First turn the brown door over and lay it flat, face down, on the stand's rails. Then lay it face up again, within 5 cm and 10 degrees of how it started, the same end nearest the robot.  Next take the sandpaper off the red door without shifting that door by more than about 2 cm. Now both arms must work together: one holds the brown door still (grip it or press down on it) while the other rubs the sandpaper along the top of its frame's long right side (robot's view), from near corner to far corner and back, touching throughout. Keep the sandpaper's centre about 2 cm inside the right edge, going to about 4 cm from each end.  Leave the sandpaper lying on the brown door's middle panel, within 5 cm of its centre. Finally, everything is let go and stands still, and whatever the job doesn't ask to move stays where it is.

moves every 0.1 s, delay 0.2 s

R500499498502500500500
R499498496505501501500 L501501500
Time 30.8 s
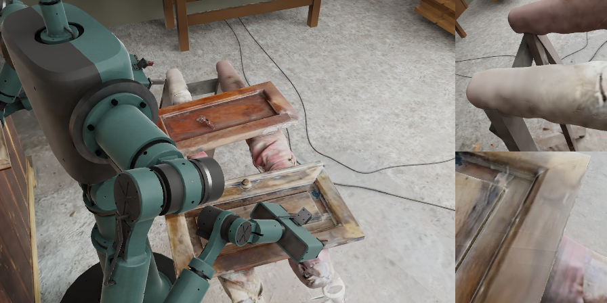C543 R552708405561563548561502421086e460688319 L438707581572539558550530418086e325695501

R498497492511502503500e497478469 L502501500
R498495488515502504500e495468458 L501501499
R498496483519503507500
R497496482525505511500
R497496480527506517500e502455459
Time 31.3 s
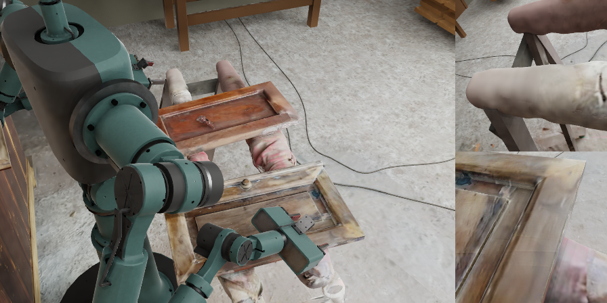C543 R551706401560555558558521421086e458678308 L438707581572539558549530418086e325695501

R497496480528506522500e519449453
R498498482527505525500
R498500483525505528500
R497501484522505531500
R497503486520505532500
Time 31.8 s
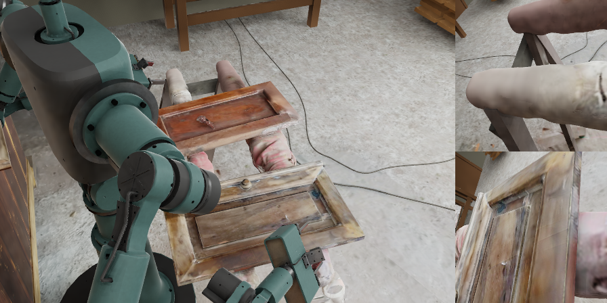C543 R550704391550540577530575441086e465654288 L438707581572539558549530418086e325695501

R497504488517504532500
R497504490515503533500
R496505491513503533500
R496505491511503533500
R497505492509504533500
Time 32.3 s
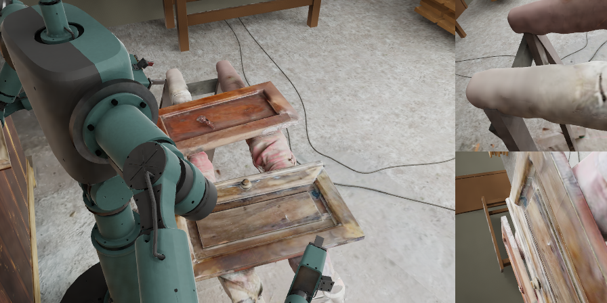C543 R550705385534536587471592474086e503623280 L438707581572539558549530418086e325695501

R497506492508504533500
R498506493506504533500
R498505494505504532500
R498505494504505532500
R498506493503505532500
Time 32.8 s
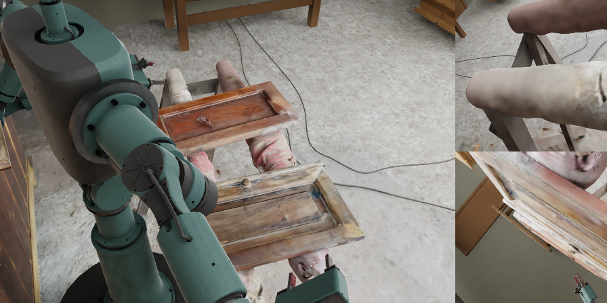C543 R548709380518538591418557492086e522614288 L438707581572539558549530418086e325695501

R498505494501505531500
R498506494500505530500
R498506494499506531500
R498506494499507531500
R498506494497507530500
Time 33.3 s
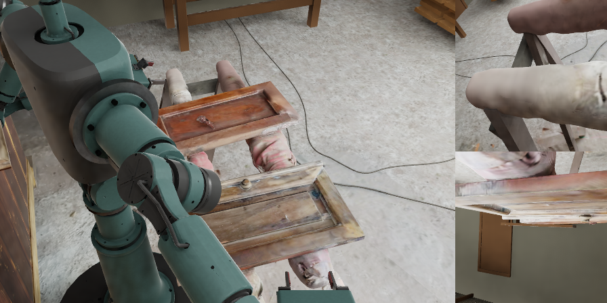C543 R546712376503541591400498505086e526614290 L438707581572539558549530418086e325695501

R497507493496507531500
R497506493495508531500
R498506493494509531500
R497507492493510532500
R497508490491510532500
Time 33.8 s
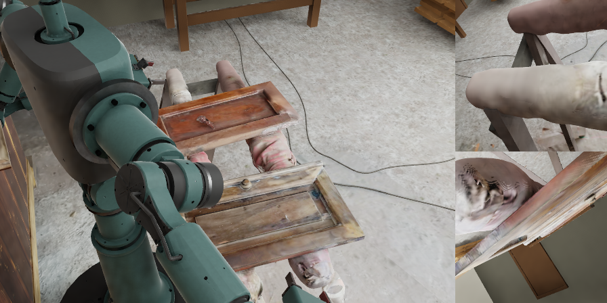C543 R545715372491545589421442521086e526616290 L438707581572539558549530418086e325695501

R496507491491511529500
R497506491490511525500
R497505492491509520500
R497504493493507515500
R497503495495505510500
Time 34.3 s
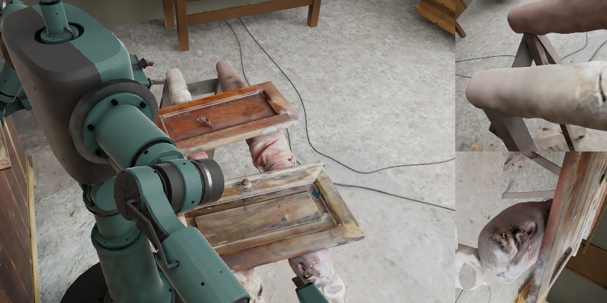C543 R543719367481551584469416544086e526617291 L438707581572539558549530418086e325695501

R499502497497503506500
R500501499498502503500
hold
hold
hold
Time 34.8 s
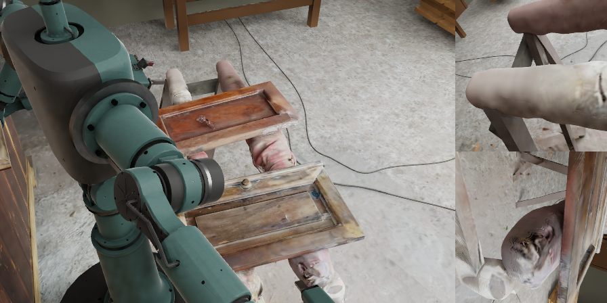C543 R542720365480554582484416552086e527616291 L438707581572539558549530418086e325695501

hold
R499500503502500500468
R498501507504500501468
R496503515507500502482
R494505522510500503495
R492506529514500504500
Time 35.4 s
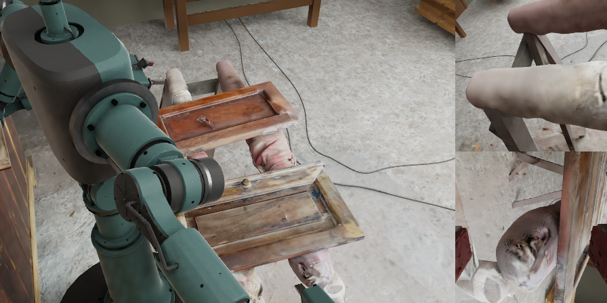C543 R542720367479551584485414548058e526620291 L438707581572539558549530418086e325695501

R491507534516500504500
R491507536516499504500
R491506536516499504500
R491505536513500503500
R491503535511500503500
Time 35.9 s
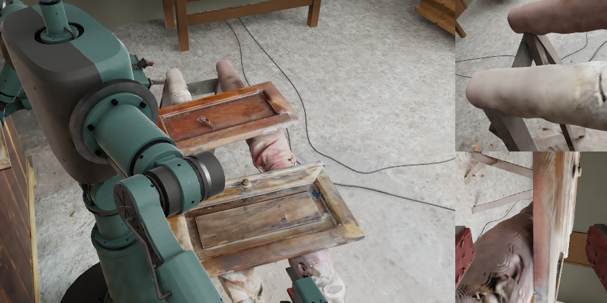C543 R538724383476526594491403524055e520644292 L438707581572539558549530418086e325695501

R491502533509500502500
R492501532507500501500
R493500527505500501500
R494500523504500501500
R496500517
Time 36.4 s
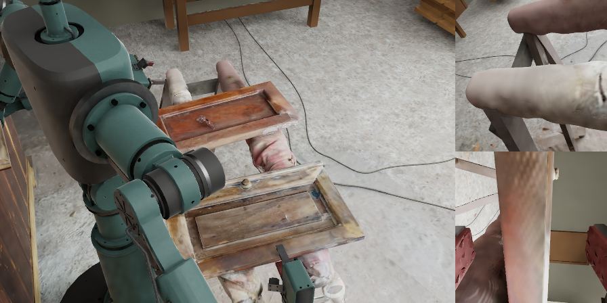C543 R533725400475508596495400507055e518661299 L438707581572539558549530418086e325695501

R497500512502500501500
R498500506501500501460
R499500502500500500460
R500500500500500500460
R500500500500500500477
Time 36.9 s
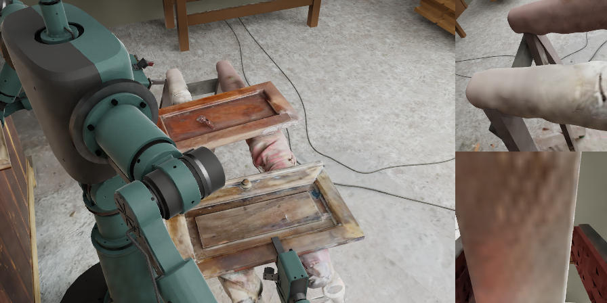C543 R531725407475504597497400504032e518665302 L438707581572539558549530418086e325695501

R500500500500500500478
R500500500500500500478
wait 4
R500495500
R500489500499500500490
R500477500497500499490
R500467500496500499490
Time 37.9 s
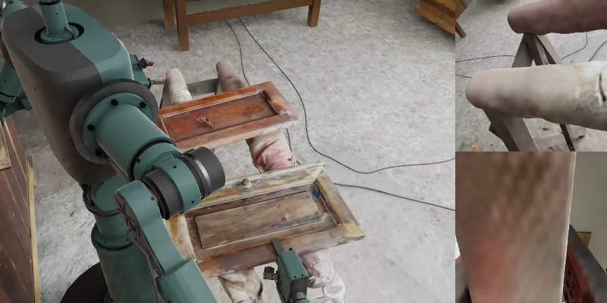C543 R531725407475505597496400504023e518663301 L438707581572539558549530418086e325695501

R502455499493500497480
R504445500491500496480
R507443500487500494480
R508443500485500493490
R509445500484499490490
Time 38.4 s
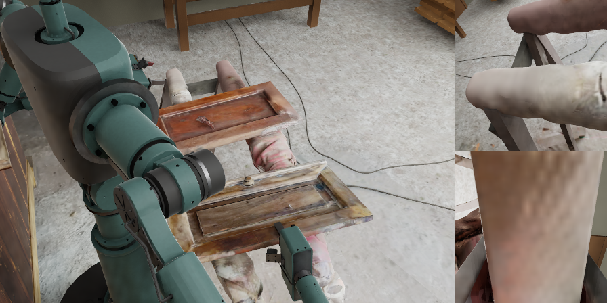C543 R532705406476522595491402520021e522639292 L438707581572539558549530418086e325695501

R511448501483498490490
R513450501482498490490
R514452500481497489490
R515456499479496488490
R516458499479495488490
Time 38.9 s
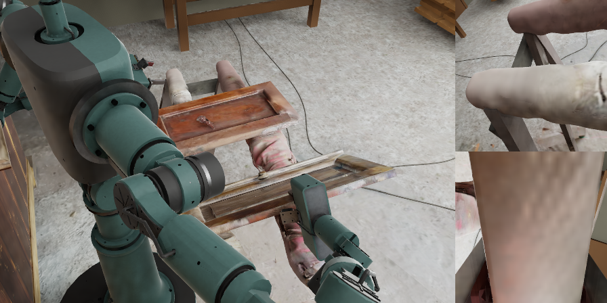C543 R539677406481554582474417549021e526591298 L438707581572539558549530418086e325695501

R517462498479492488490
R517464497478490487490
R515470497479486486490
R516475496480483485490
R514483496483478485490
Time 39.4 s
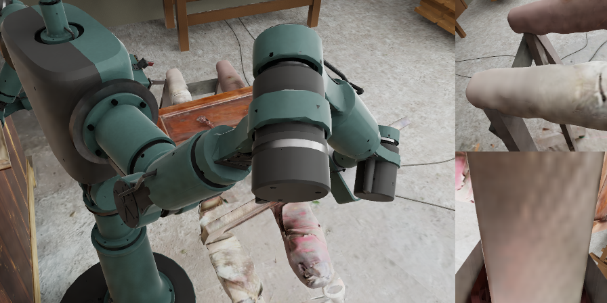C543 R548657404487584552450449570021e514550329 L438707581572539558549530418086e325695501

R513487496486475486490
R511492497490472488490
R510495497492471489490
R508497497495470491490
R507498496497469492490
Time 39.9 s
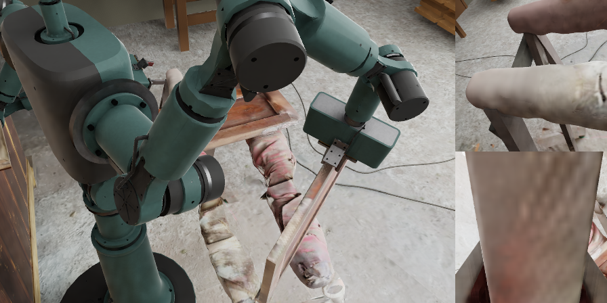C543 R555650402494597524413483547021e507541348 L438707581572539558549530418086e325695501

R505499496498468492490
R504499497499469493490
R502500497500469494490
R502500497501469494490
R500500497502468494490
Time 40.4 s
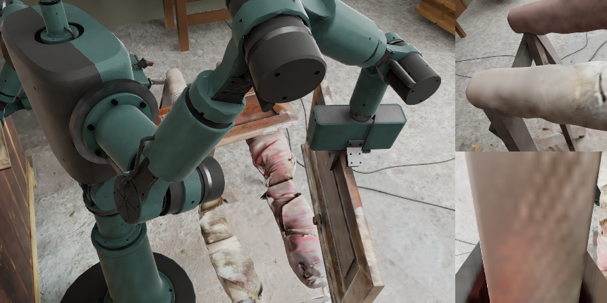C543 R557649400497599517401499489021e510543346 L438707581572539558549530418086e325695501

R499499496503468494490
R498499496504469494490
R497500497505469495490
R495501497506469495490
R493501497508469496490
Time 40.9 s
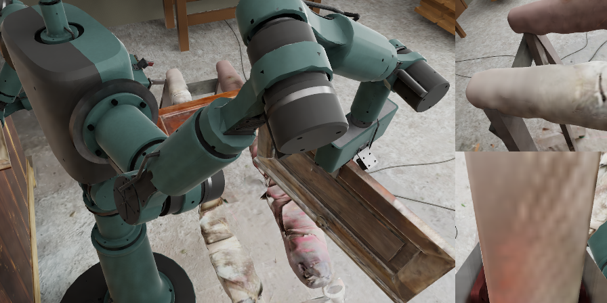C543 R557649397496598520425510434021e514547334 L438707581572539558549530418086e325695501

R492503497511470496490
R491505497513471496490
R489510497517474497490
R487514498520476498490
R486519498522481499490
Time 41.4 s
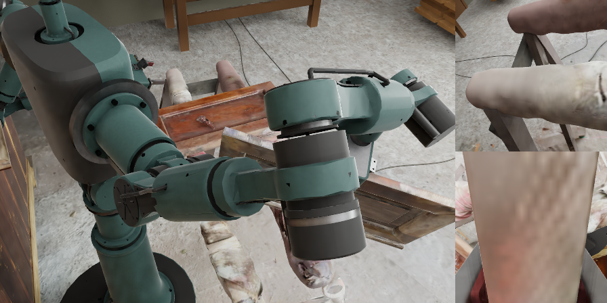C543 R553652395489593534475531408021e519561315 L438707581572539558549530418086e325695501

R485522498523485500490
R487521500520490501490
R489519501516493502490
R489518501515495502490
R494511502510497500490e491500498
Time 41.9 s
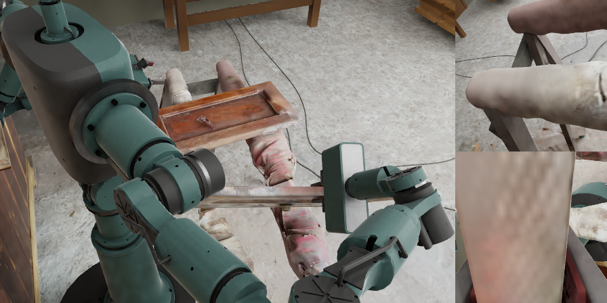C543 R546664393476576561501563422021e521593291 L438707581572539558549530418086e325695501

R496513499511499500490e490493499
R490528499518499500490
R487536500522500500490
R485541500522500501490
R487544500521501501490
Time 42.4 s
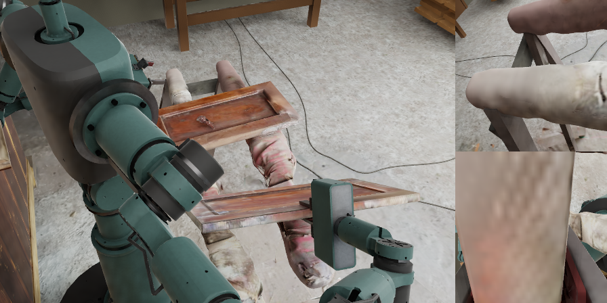C543 R541676393472557578506582443021e518603288 L438707581572539558549530418086e325695501

R488548501521501502490
R488549501520501502490
R490550502518501502490
R493550502516501503490
R495544501511501503490
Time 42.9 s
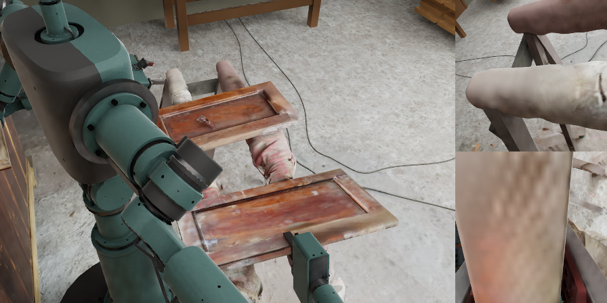C543 R535702392473525593508597476022e528623293 L438707581572539558549530418086e325695501

R497538501508500502490
R498530502506500502490
R498526502504500501490
R499518501
R500513501e496516505
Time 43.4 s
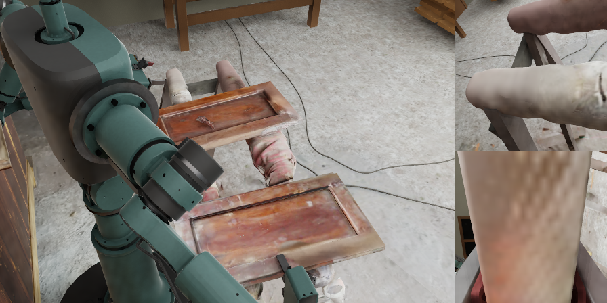C543 R533722393473508596504600493021e535647303 L438707581572539558549530418086e325695501

R500506501500500500525e496509501
R499502501500500500525
R500501500500500500517
hold
hold
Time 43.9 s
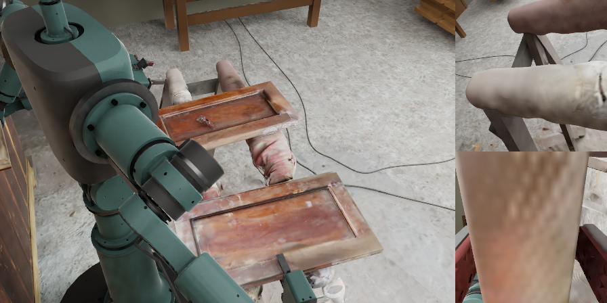C543 R533726394473505596504600496046e534653306 L438707581572539558549530418086e325695501

hold
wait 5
R500499500500500500460
R500499500500500500460
R500500500500500500469
R500501500500500500480
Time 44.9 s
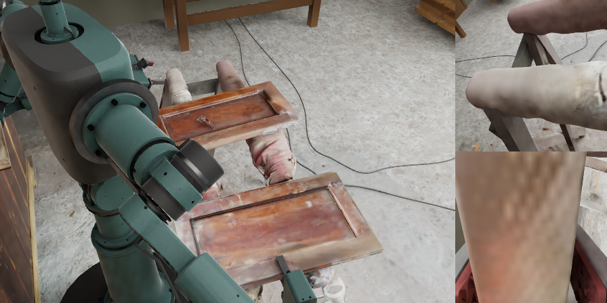C543 R533726394473505596504600496026e534653306 L438707581572539558549530418086e325695501

R500500500500500500480
R500500500500500500480
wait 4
R500495499
R500490500
R500478500497500499490
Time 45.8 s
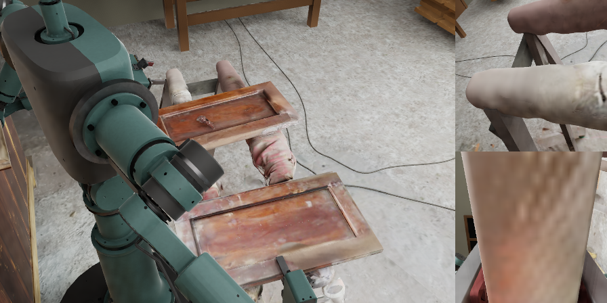C543 R533725394473505596504600496022e534652305 L438707581572539558549530418086e325695501

R500467500496500499490
R502455499493499499490
R503446500491498498490
R507443499487498498490
R508442500485498499490
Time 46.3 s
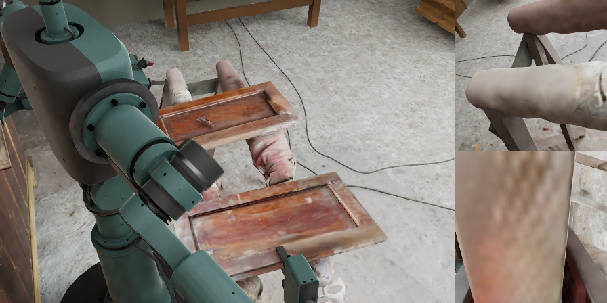C543 R533712393472517595505599484021e531636297 L438707581572539558549530418086e325695501

R510444501483499500490
R511447501482498499490
R512452501482499499490
R513457501482500498490
R513460502481501498490e495479500
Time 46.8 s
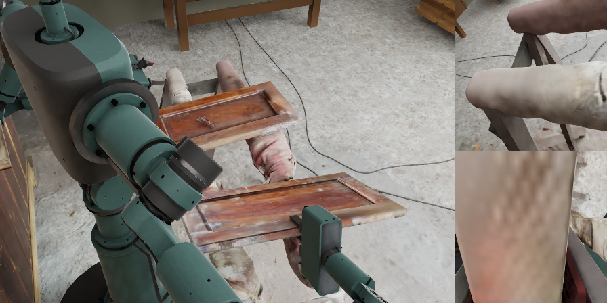C543 R539684393470546584504588453021e521609289 L438707581572539558549530418086e325695501

R513461502481502498490e503487502
R511467503482504498490
R508479502488504499490
R511478502486505499490
R513472503479511500490e505411541
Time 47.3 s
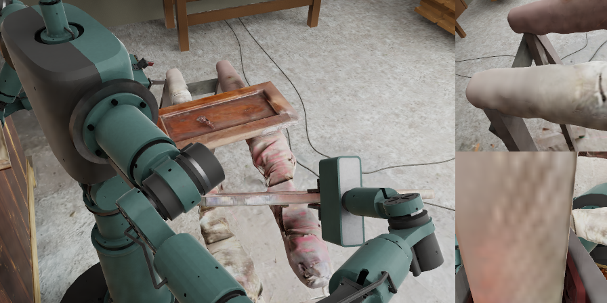C543 R546665394476572565501567426021e519598290 L438707581572539558549530418086e325695501

R514470505476514500490
R514478503477519501490
R513483504479522502490
R511488504483526503490
R509492505486528504490
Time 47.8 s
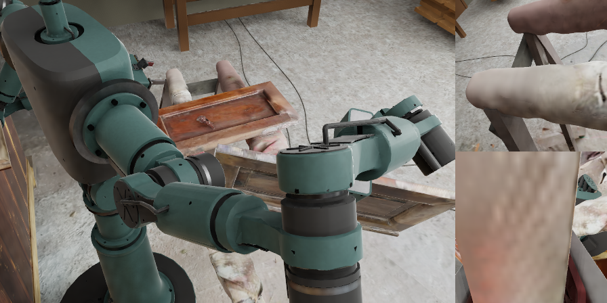C543 R552653395488592538477535409021e520565310 L438707581572539558549530418086e325695501

R507496504489530505490
R506498504491530504490
R505498504494531505490
R504498505496531505490
R503499504496531505490e488487533
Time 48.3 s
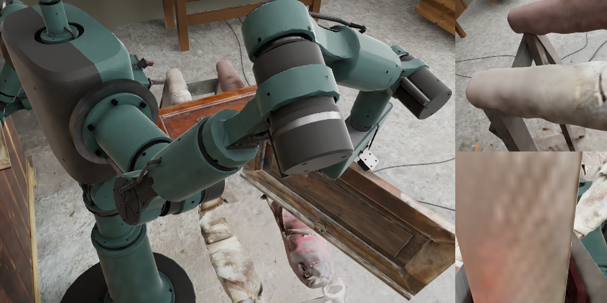C543 R556650397496598521429512431021e514548333 L438707581572539558549530418086e325695501

R502500504497531506490e488488533
R500500504498531506490
R499499505499532506490
R497499505500532507490
R496500504501531507490
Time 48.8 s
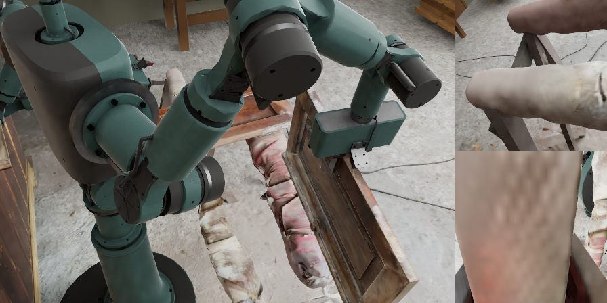C543 R558649399497598518402500483021e509542348 L438707581572539558549530418086e325695501

R495500504501530507490
R494500504502531508490
R492501504505530509490
R491503504506530510490
R489505505509528512490e499501495
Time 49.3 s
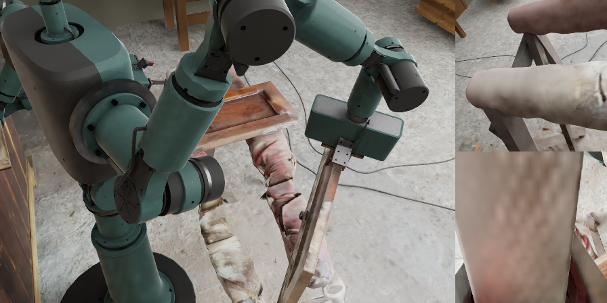C543 R555650402495597522410486540021e505540354 L438707581572539558549530418086e325695501

R488508505512527513490
R486514505515523514490
R484519505518519515490
R482525505521514515490
R482529505522512515490
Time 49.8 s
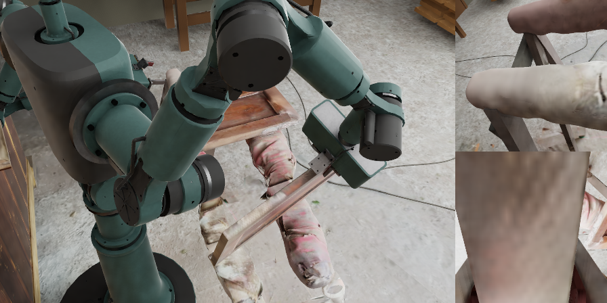C543 R549655404489589545443457570021e508544345 L438707581572539558549530418086e325695501

R482533505522509514490
R482536504522507514490
R482539503521505513490
R482541503521505513490
R484539502518503512490
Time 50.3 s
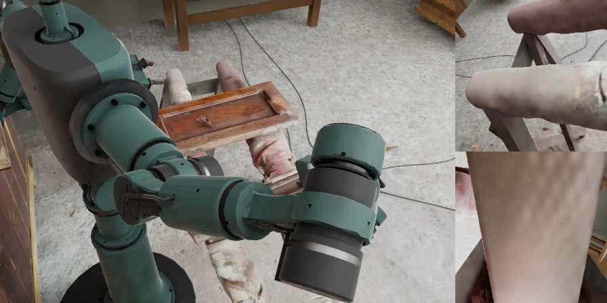C543 R542673405482562577467423554021e528570313 L438707581572539558549530418086e325695501

R487527500513501510490e528540502
R494520498509502506490e540502534
R493525500507502509490
R493524501509501509490
R492528501510500508490
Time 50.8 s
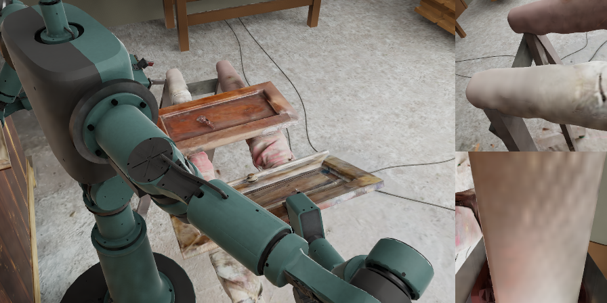C543 R536690405478538590480408534021e543599308 L438707581572539558549530418086e325695501

R493529502511501507490
R493538500511501507490
R493543500511500507490
R495540501509500505490
R497535502508500504490
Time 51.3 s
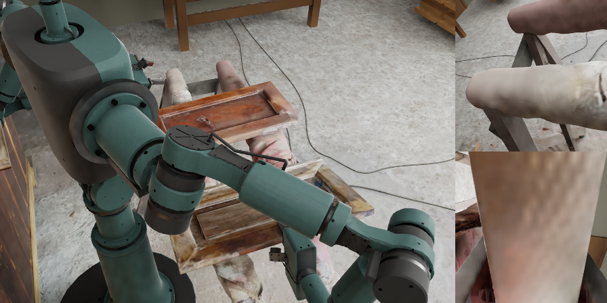C543 R533708405476518595491402517021e562621334 L438707581572539558549530418086e325695501

R498530501505500502490
R498525501503500501490
R498517500
R499513501501499500490
R500507500
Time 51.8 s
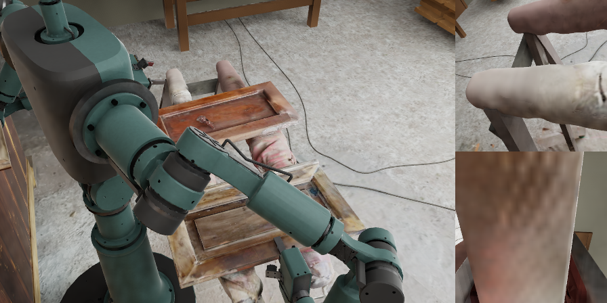C543 R532723406475506597496400505022e561646346 L438707581572539558549530418086e325695501

R499502500
hold
hold
R500500500501500500530
R500500500501500500530
R500500500500500500521
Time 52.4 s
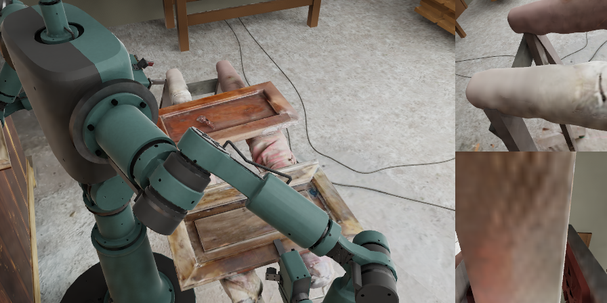C543 R532725406474505597496400504027e560649347 L438707581572539558549530418086e325695501

hold
hold
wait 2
R501499496499501500500
R503499491498500500500
R507498480495500499500
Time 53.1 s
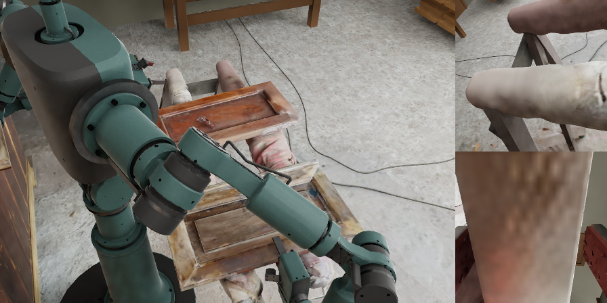C543 R532726406474505597495400504053e560650347 L438707581572539558549530418086e325695501

R509498471493500497500
R510498471493500497500
R509498475494500497500
R507495475498501493500
R505492475501501490500
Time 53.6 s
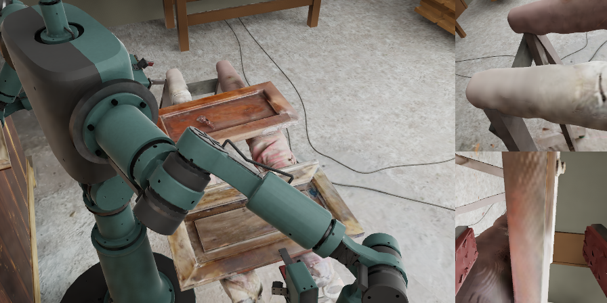C543 R536725395475515596492401514053e561642340 L438707581572539558549530418086e325695501

R503485475504497486500
R501479474506493482500
R496473484511488479528
R493468495515484477528
R490469507518484478514
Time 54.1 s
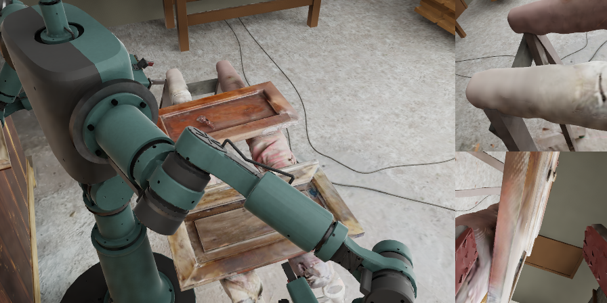C543 R536717382472516595466406506059e561635334 L438707581572539558549530418086e325695501

R488472516520485479500
R487475522521486479500
R486477526522487479500
R485480529522489479500
R485482532522490479500
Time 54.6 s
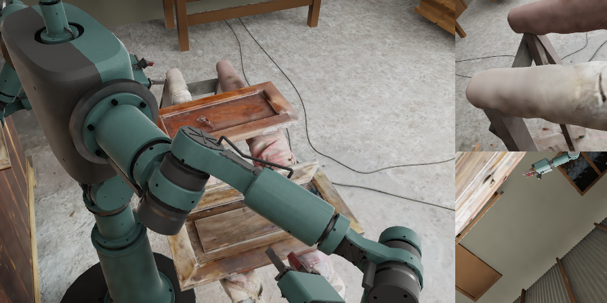C543 R530703388450500587435434462081e562630335 L438707581572539558549530418086e325695501

R485485534523491479500
R485487535523492480500
R485489536523493480500
R485490537523493479500
R485492538522494479500
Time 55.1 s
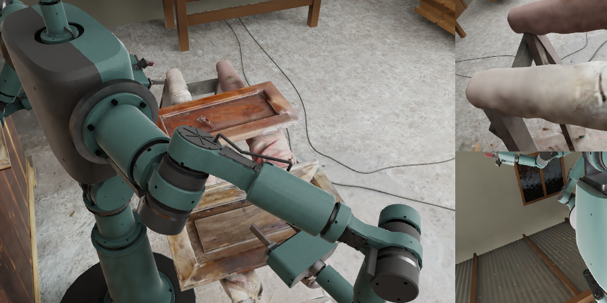C543 R523694405434489574427486433081e565629345 L438707581572539558549530418086e325695501

R485494538522494479500
R485496538522494479500
R485496539523494479500
R486498540522494479500
R486499540522495478500
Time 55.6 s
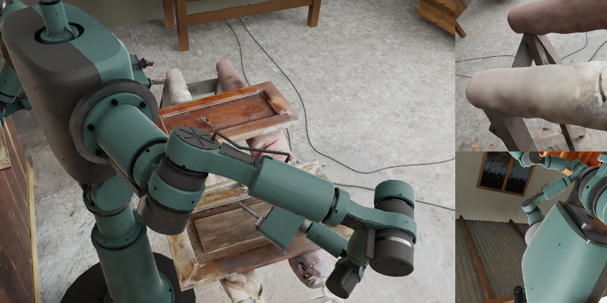C543 R515691426421490561441543432081e566629357 L438707581572539558549530418086e325695501

R486500540522495478500
R486501539521494478500
R487502540521494478500
R487503540521494478500
R487504540521493477500
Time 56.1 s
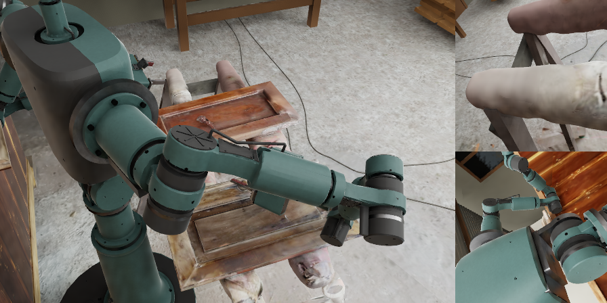C543 R508691447414502550475586455081e566628371 L438707581572539558549530418086e325695501

R487504540521493477500
R487505540520493477500
R488506539520493477500
R488506540520493477500
R488507540519492476500
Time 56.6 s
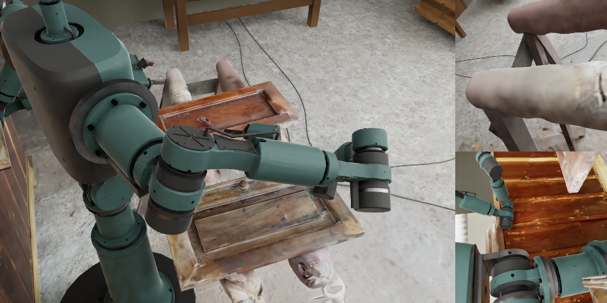C543 R501694468413522544520598492081e563626385 L438707581572539558549530418086e325695501

R488508539518492476500
R488509539518492476500
R489509539518491475500
R489509539518491475500
R489509538517491476500
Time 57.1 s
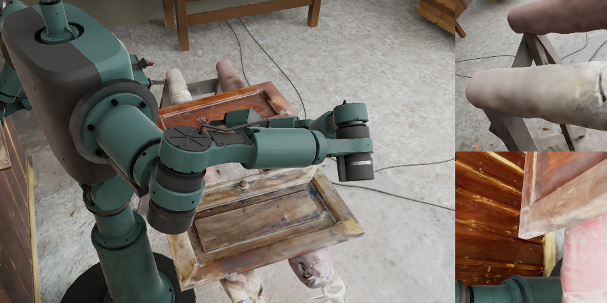C543 R496698487420543543556579526081e558622398 L438707581572539558549530418086e325695501

R489510537516491476500
R491509533514492478500
R492508530513493480500
R493507526511494483500
R493506522509494485500
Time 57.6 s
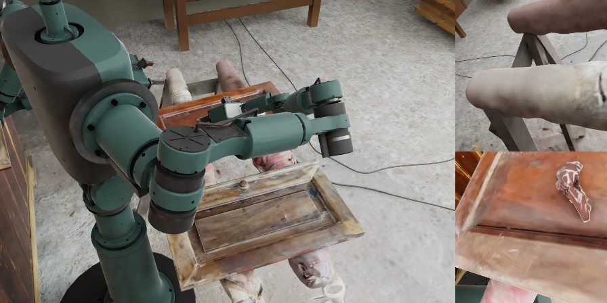C543 R491704509439563548576531557081e549619413 L438707581572539558549530418086e325695501

R495506518507495487500e485495516
R495505515506496489500
R497503510504498493500
R498501506502498496500
R500501503
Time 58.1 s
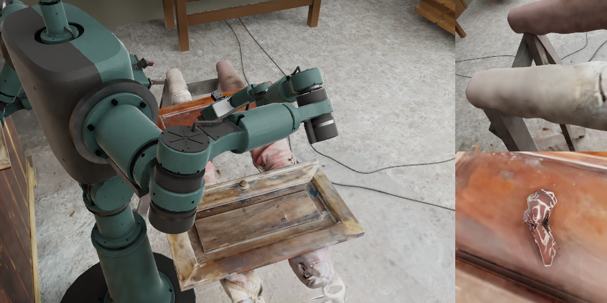C543 R488707519450569553575504566081e542618421 L438707581572539558549530418086e325695501

hold
hold
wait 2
R498503502500500500494
R497506504500500500494
R494513510501500500488
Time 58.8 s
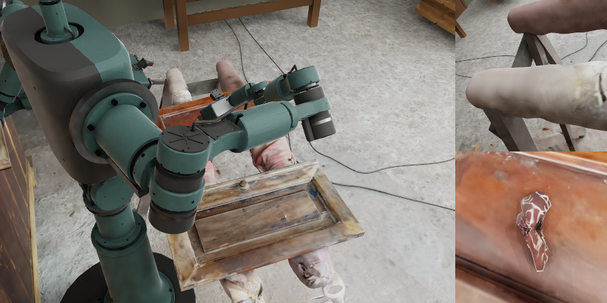C543 R488707521452569553575501567079e540619422 L438707581572539558549530418086e325695501

R491520513500499500488
R489522512500499501490
R490520512500500500494
R492518509
R492514507
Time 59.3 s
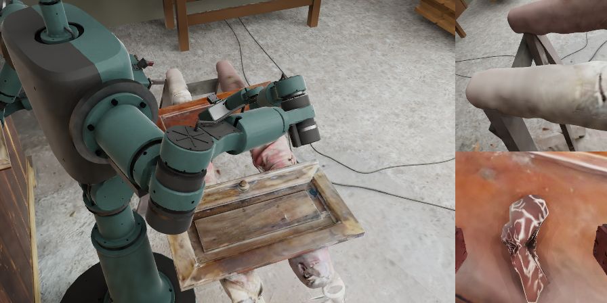C543 R485715526451569554574500567063e535626426 L438707581572539558549530418086e325695501

R495511504
R496508503
R498504502500499500494
R499501501500499500494
R500500500500500500488
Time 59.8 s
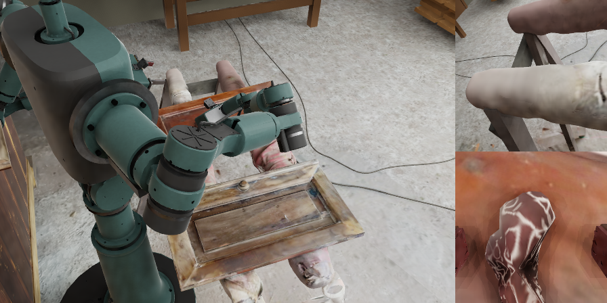C543 R482721529452569553574500567060e530632429 L438707581572539558549530418086e325695501

R500500500500500501488
R500500500500500500488
R500500500500500500488
R500500500500500500488
R500500500500501500488
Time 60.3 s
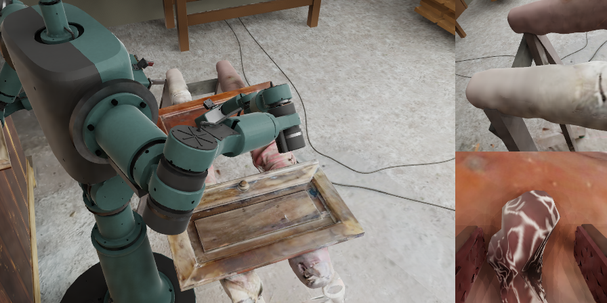C543 R482722529451569553573500568041e530633429 L438707581572539558549530418086e325695501

R500500500500500500488
R500500500500500500488
R500500500500500500488
R500500500500500500488
R500500500500500500494
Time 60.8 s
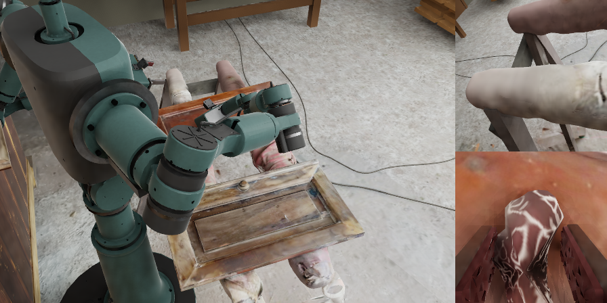C543 R482722529451569553574500568029e530633429 L438707581572539558549530418086e325695501

R500500500500500500494
R500500500500500500494
R500500500500500500504
hold
hold
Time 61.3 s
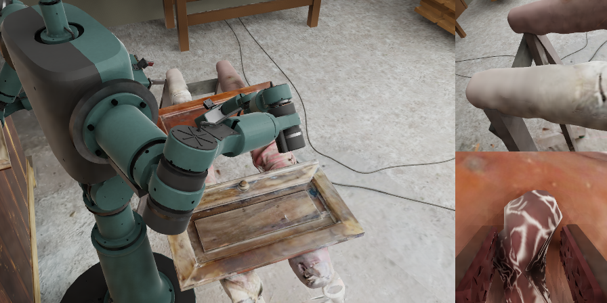C543 R482722529451569553574500568029e530633429 L438707581572539558549530418086e325695501

R501495499 L503500497500501500462
R502490498 L506499493500502501462
R503482497 L512498484499505502476
R504477496 L517498477499507502493
R506475490499503497500 L523497468499510502500
R507474483499505495500 L528496461498512503500
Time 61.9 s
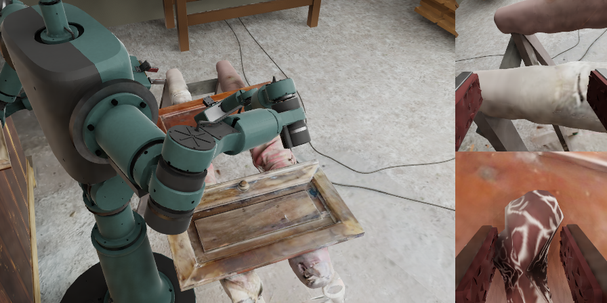C543 R482717527451570552573500568029e532627428 L442708575574541553545529415051e326695503

R508474468501507495500 L531496456498514504500
R511476455502508495500 L532495454498515503500
R511482446503508496500 L532495454497516503500
R509487441504509496500 L532496453497516503500
R507493438505508498500 L531496453498516503500
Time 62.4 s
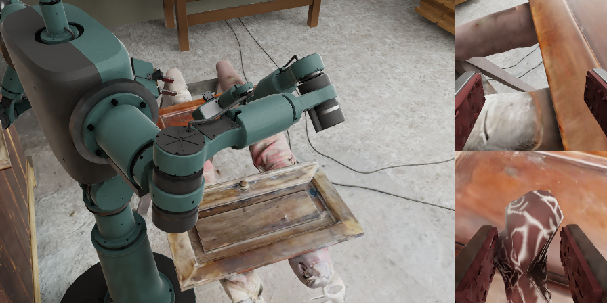C543 R485703512463572559580493559029e544611418 L457706553582548532521528406049e332699511

R506496437505507499500 L530497453498517503500
R506500437505508499500 L529498453498517503500
R503502437506507499500 L529497454498517503500
R502504437506506500500e521542444 L528498454498517503500
R501504436506506501500e515543441 L528498454498518503500
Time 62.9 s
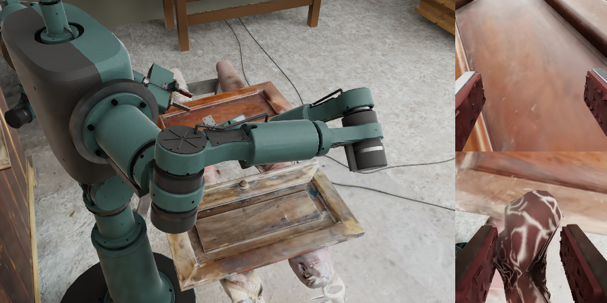C543 R489701479475567570587485546029e560616393 L472704528585553504489523403049e348702523

R501506436505506502500 L527499454498518503500e542500507
R500507436505506501500 L526499455498518503500e544499501
R499509436506506501500 L526500454497518504500
R497509436506505502500 L526500455498518504500
R497509436505505502500 L525500454499518504500e548491498
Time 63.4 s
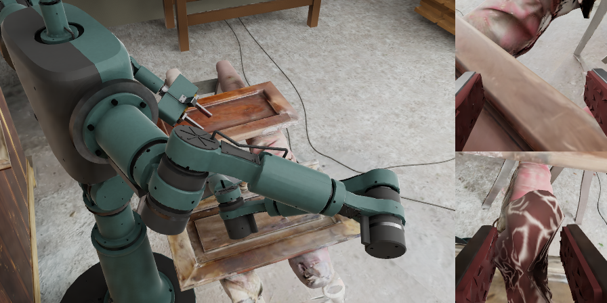C543 R488703445482558579591480535029e565635363 L486705502577558474456518412049e369702529

R497510436505504502500 L525501454499519504500e548489490
R495511436506504502500 L525501454498519505500
R494510436506504501500 L525502455498518505500
R493510438505503502500 L524501457499517505500e547480485
R493510441505503503500 L522501459500517505500e545478479
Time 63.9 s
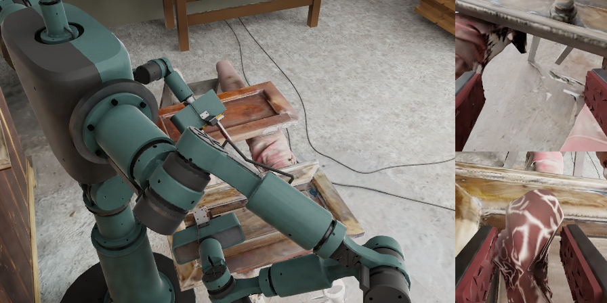C543 R486708412487548587595480525029e560642338 L499707477557564448427510432049e394696529

R494508452504502502500 L518500466499514504500
R494507461503501501500 L514500473499511503500
R497504475502501501500 L510500482500507502500
R498502485 L506500490500504501500e511493486
R499501493 L503499496e504499488
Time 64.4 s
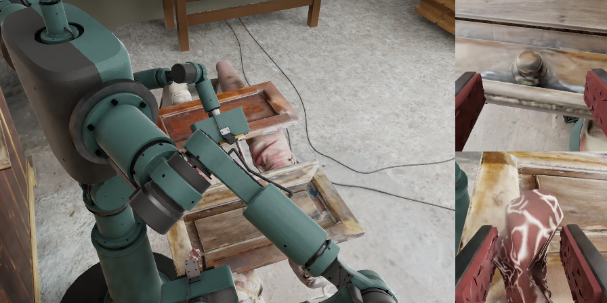C543 R483713385489541590596482520029e555650330 L508710460536567436412503453049e414686523

R499501498 L501499498
hold
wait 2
R500503503 L501504497
R499506506 L502509495
R498510508 L504517491
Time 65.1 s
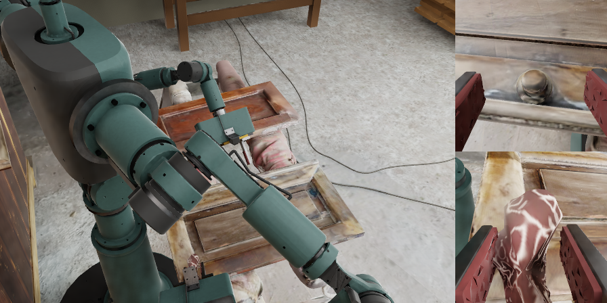C543 R483714383489541591596482520029e554651330 L510708458535567434410504456049e416684519

R497513508499499501500 L506523487
R498511505 L505522488e498503481
R500509503 L504519490e498503482
R500507502 L502514493
R499504501 L502510496
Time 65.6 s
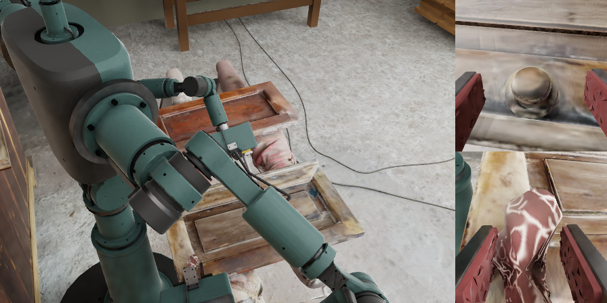C543 R482719386488542590596483521029e554655332 L512718453535567435410504456049e416684514

L501506498500500500460
L500502499500500500460
L499499500500500500465
L498502500500500500469
L499501500500500500469
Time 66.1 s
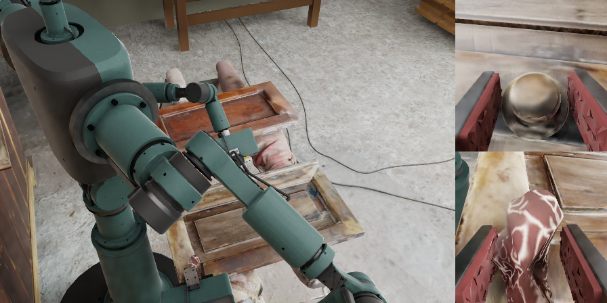C543 R482720386488541590596483520029e554656333 L513721451536567434411504455032e416685512

L500501500500500500469
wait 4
R504500501
R508500502
R516500505
R524500508
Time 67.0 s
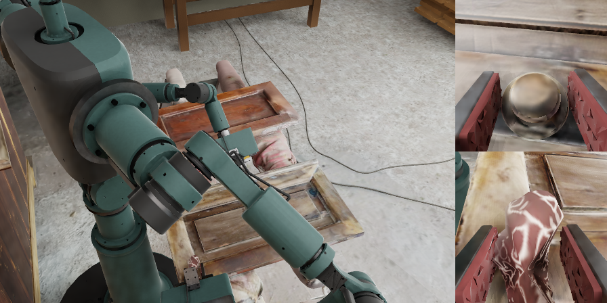C543 R482720386488541590597484520029e554656333 L513721451536566434411504455032e416685512

R529499510501500499500
R528499509
R528499509
R528499509501500499500
R528498509
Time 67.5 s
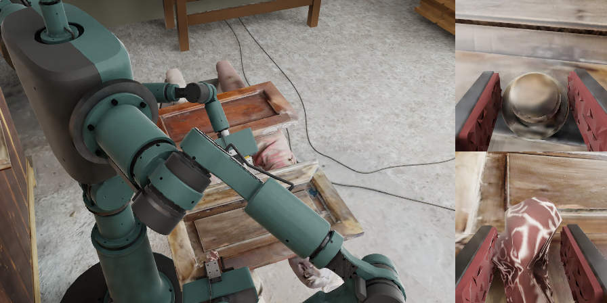C543 R495720391487540591597484521029e559644334 L513721451536566434411504455032e416685512

R527498509
R528499509501500499500
R528499509
R527498509501499500500
R527498509
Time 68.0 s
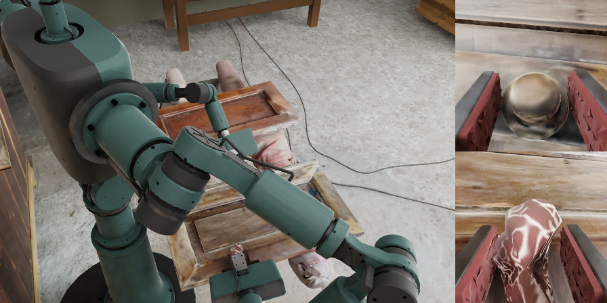C543 R509720396487540591597484520029e561633334 L513721451536566434411504455032e416685512

R528499509501500499500
R527499509
R527498509501500499500
R527498510
R527499509501499500500
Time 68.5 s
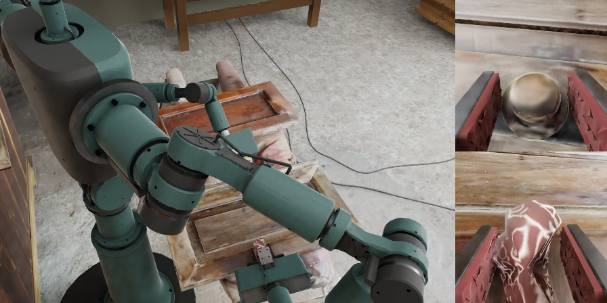C543 R523719399487539591597484520029e563625335 L513721451536566434411504455032e416685512

R527498509e503494511
R527498510
R527498510501500499500
R527499509
R527499509501500500500
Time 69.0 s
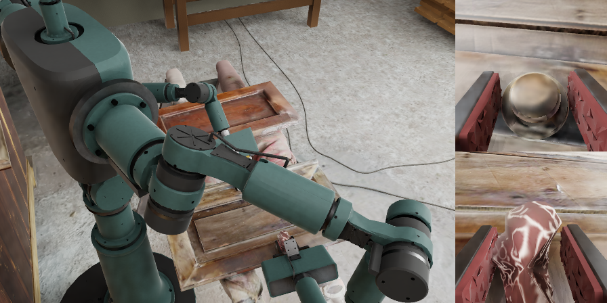C543 R538719404487538592597484520029e564621339 L513721451536566434411504455032e416685512

R526498509
R526499509501499500500
R526499509
R527499509
R526499509501500499500
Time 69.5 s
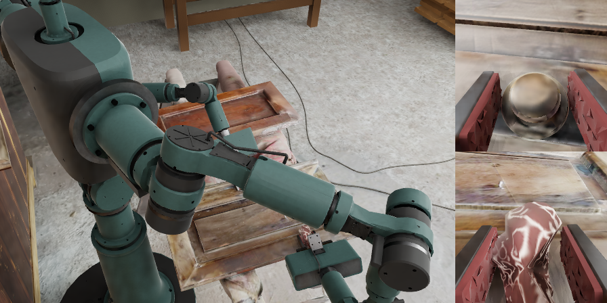C543 R552719409487537592597484520029e565619343 L513721451536566434411504455032e416685512

R526499510
R526499509
R525498509501499500500
R521499508501499502500
R516500506500499505500
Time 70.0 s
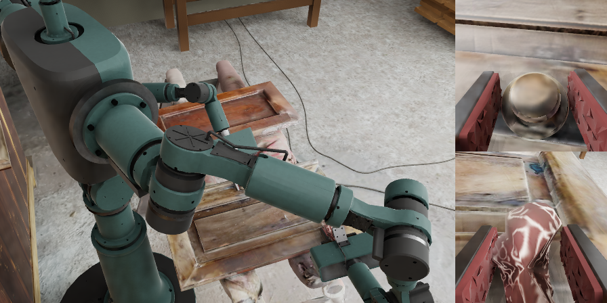C543 R568718414488536593597483519029e566620348 L513721451536566434411504455032e416685512

R515500505499500507500
R515500505498500508500
R511500504499499506500
R507500503500499504500
R500500500499500504500
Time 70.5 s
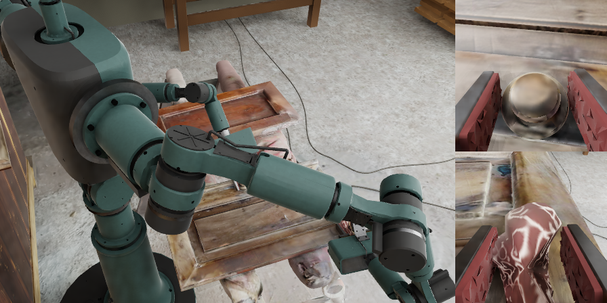C543 R577717417484535592598494520029e566623352 L513721451536566434411504455032e416685512

R495500499499500503500
R489500496499500506500
R484500495499500509500
R483501494499499508500
R484501494499499506500
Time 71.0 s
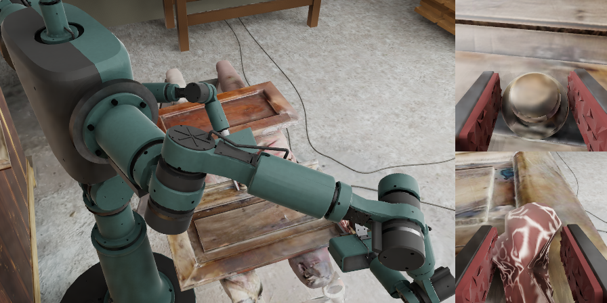C543 R575718417480535592598504520029e566624353 L513721451536566434411504455032e416685512

R480500493
R475500491
R473501490501501500500
R473501491e499499497
R474501491e499499499
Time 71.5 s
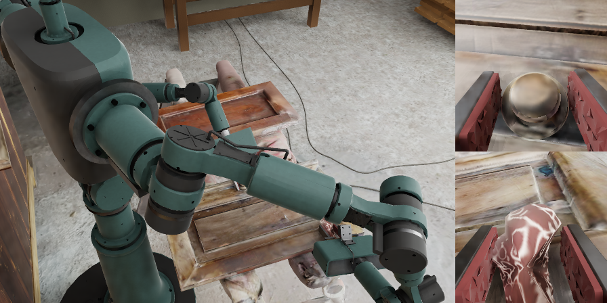C543 R565718414477534591597511521029e566623352 L513721451536566434411504455032e416685512

R474501491
R473501490
R473501490501500501500
R473500491
R473501491
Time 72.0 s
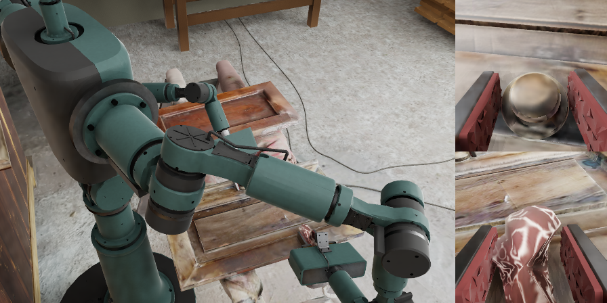C543 R550718409478532592597510520029e566622348 L513721451536566434411504455032e416685512

R473501490
R473501490
R473501490501500500500
R473501491
R473501491
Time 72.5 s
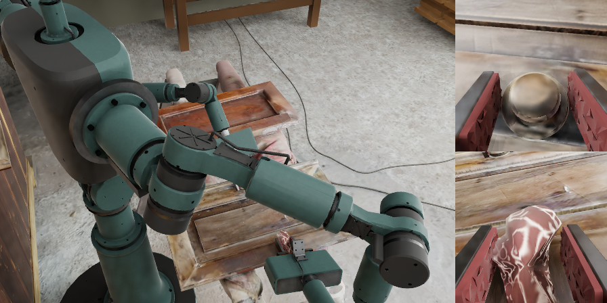C543 R535719404477531592597510521029e565625345 L513721451536566434411504455032e416685512

R473501491
R473501490501500501500
R473501490
R473501490
R473501490
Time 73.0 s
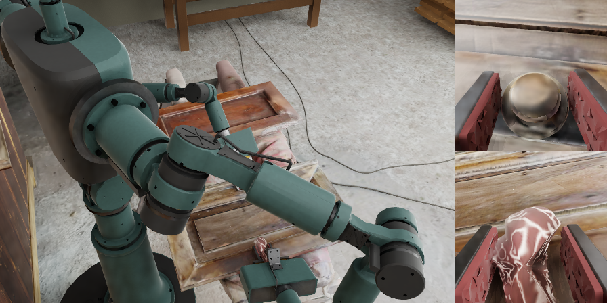C543 R521719400477530593597510521030e564631343 L513721451536566434411504455032e416685512

R473501491
R472501491501500501500e496520503
R472501490e495522503
R472501491
R472501491
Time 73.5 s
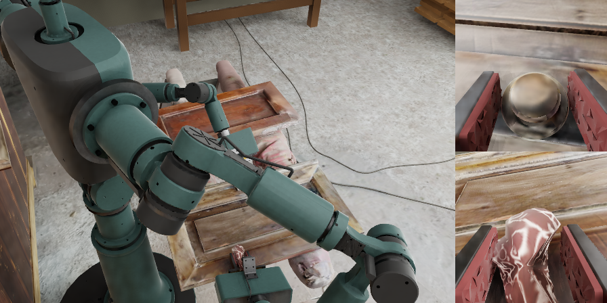C543 R507720395478528593597509520030e562639342 L513721451536566434411504455032e416685512

R472501490
R472502490501500501500
R473501490
R473501491
R474501491
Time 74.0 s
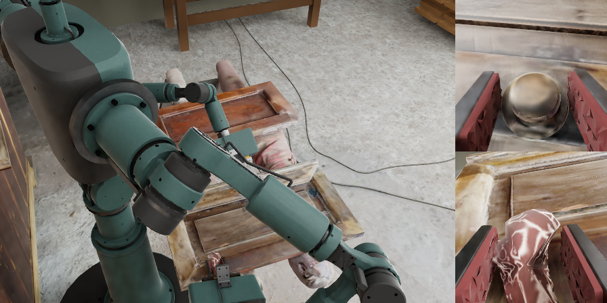C543 R493720390477527594597510521030e559650342 L513721451536566434411504455032e416685512

R480501493
R487501495
R494500498
R498500500
hold
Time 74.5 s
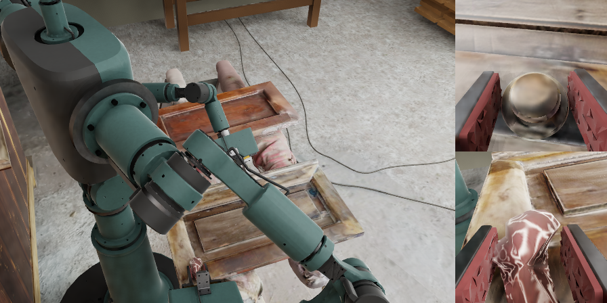C543 R483720387478527594597510521029e555658341 L513721451536566434411504455032e416685512

hold
R502496500 L500500500500500500517
R505492501 L500499500500500500517
R511485507 L500500500500500501513
R518479513500501499500
R526483524500501497500
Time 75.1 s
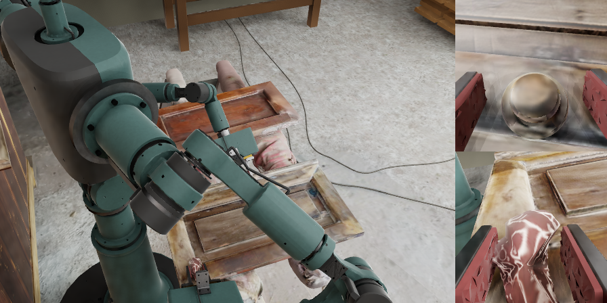C543 R483720387477528593597511521029e555657341 L513721451536566434411504455048e416685512

R531489533499500496500 Le498502493
R533494540499500494500 L499496501e497502493
R533497542499501494500 L497493503
R533498543498501495500 L495484508
R533498543498500494500 L494476512
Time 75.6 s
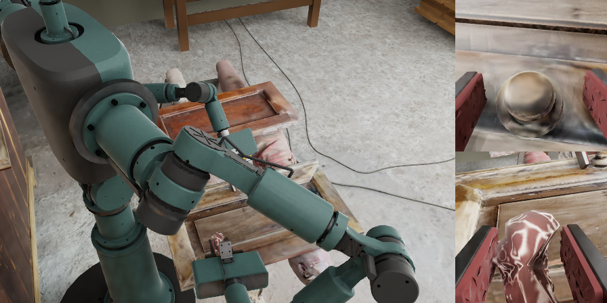C543 R498713402479531593598505520029e563638343 L512720451535567434410503456048e416685511

R532499541499500494500 L493471515
R531500539499500495500 L492469516
R525507530499500496500 L493471515
R521513522 L494473514
R514515514 L496481510
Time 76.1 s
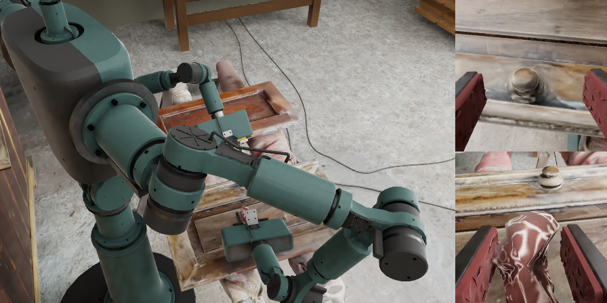C543 R515713423483536592598497519029e566626350 L508707458534567434410503456048e415685514

R509515508 L498488507
R506511504 L499494504
R504507502 L500499502
R501503501500500499527
R500501501500500499527
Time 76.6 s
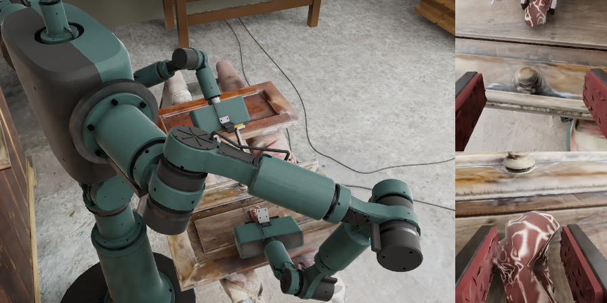C543 R521720428483537591598496519029e566629356 L506700461534567434410503456048e416684516

R500500500500500500515
hold
hold
hold
hold
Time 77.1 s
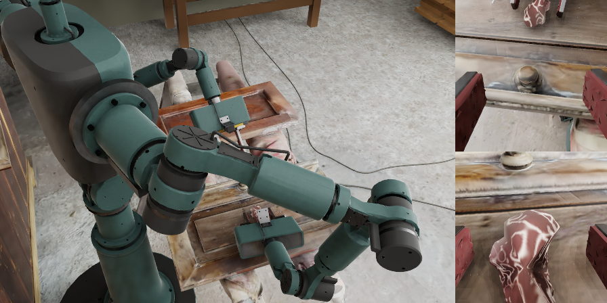C543 R521721428484537591598495519056e566629356 L506700462534567434410503456048e416684517

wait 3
R500496499
R500492497
R502483493
R503477489
R504472483
R505469478
R505472479
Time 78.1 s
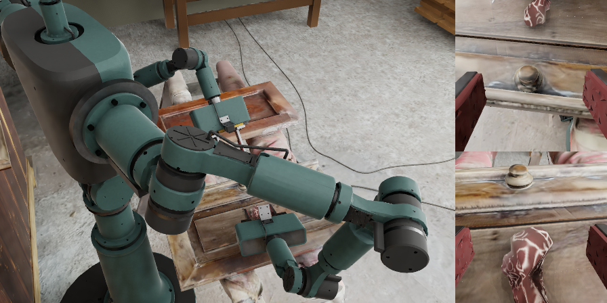C543 R521714426484537592598495519056e566623352 L506700462534567434410503456048e416684517

R505476481
R504484487
R503490492
R501496496
hold
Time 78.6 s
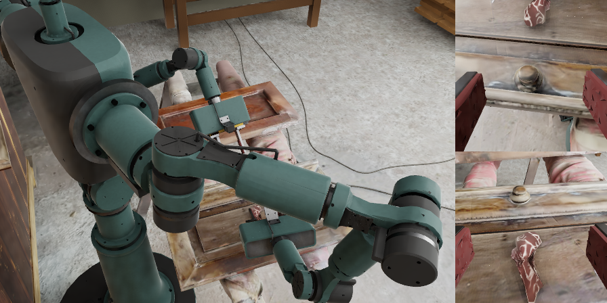C543 R524701416484537592598495519056e563608338 L506700462534567434410503456048e416684517

hold
hold
hold
hold
hold
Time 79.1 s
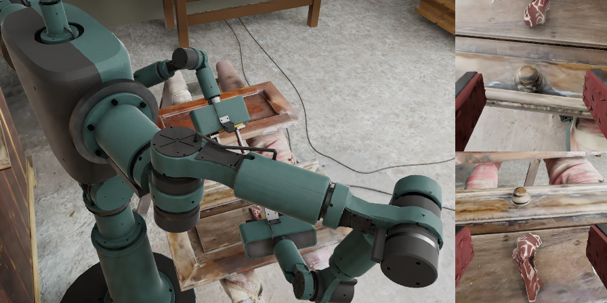C543 R524700415484537592598495519056e562607337 L506700462534567434410503456048e416684517

hold
hold
hold
hold
hold
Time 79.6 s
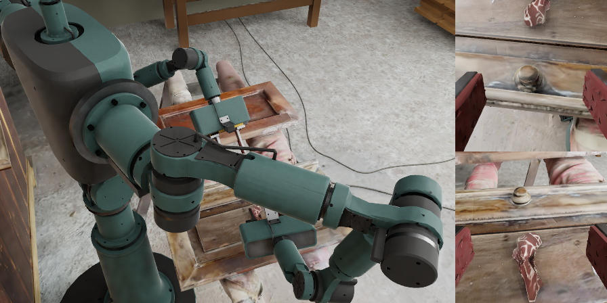C543 R524700415484537592598495519056e562607337 L506700462534567434410503456048e416684517

hold
hold
hold
hold
hold
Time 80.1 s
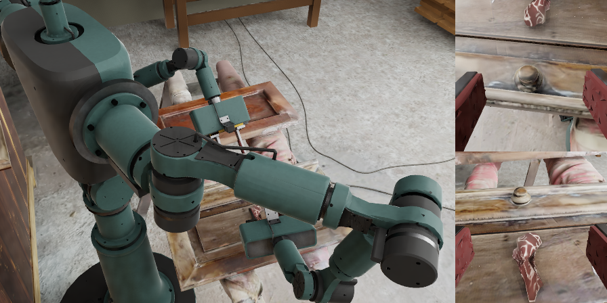C543 R524700415484537592598495519056e562607337 L506700462534567434410503456048e416684517

done
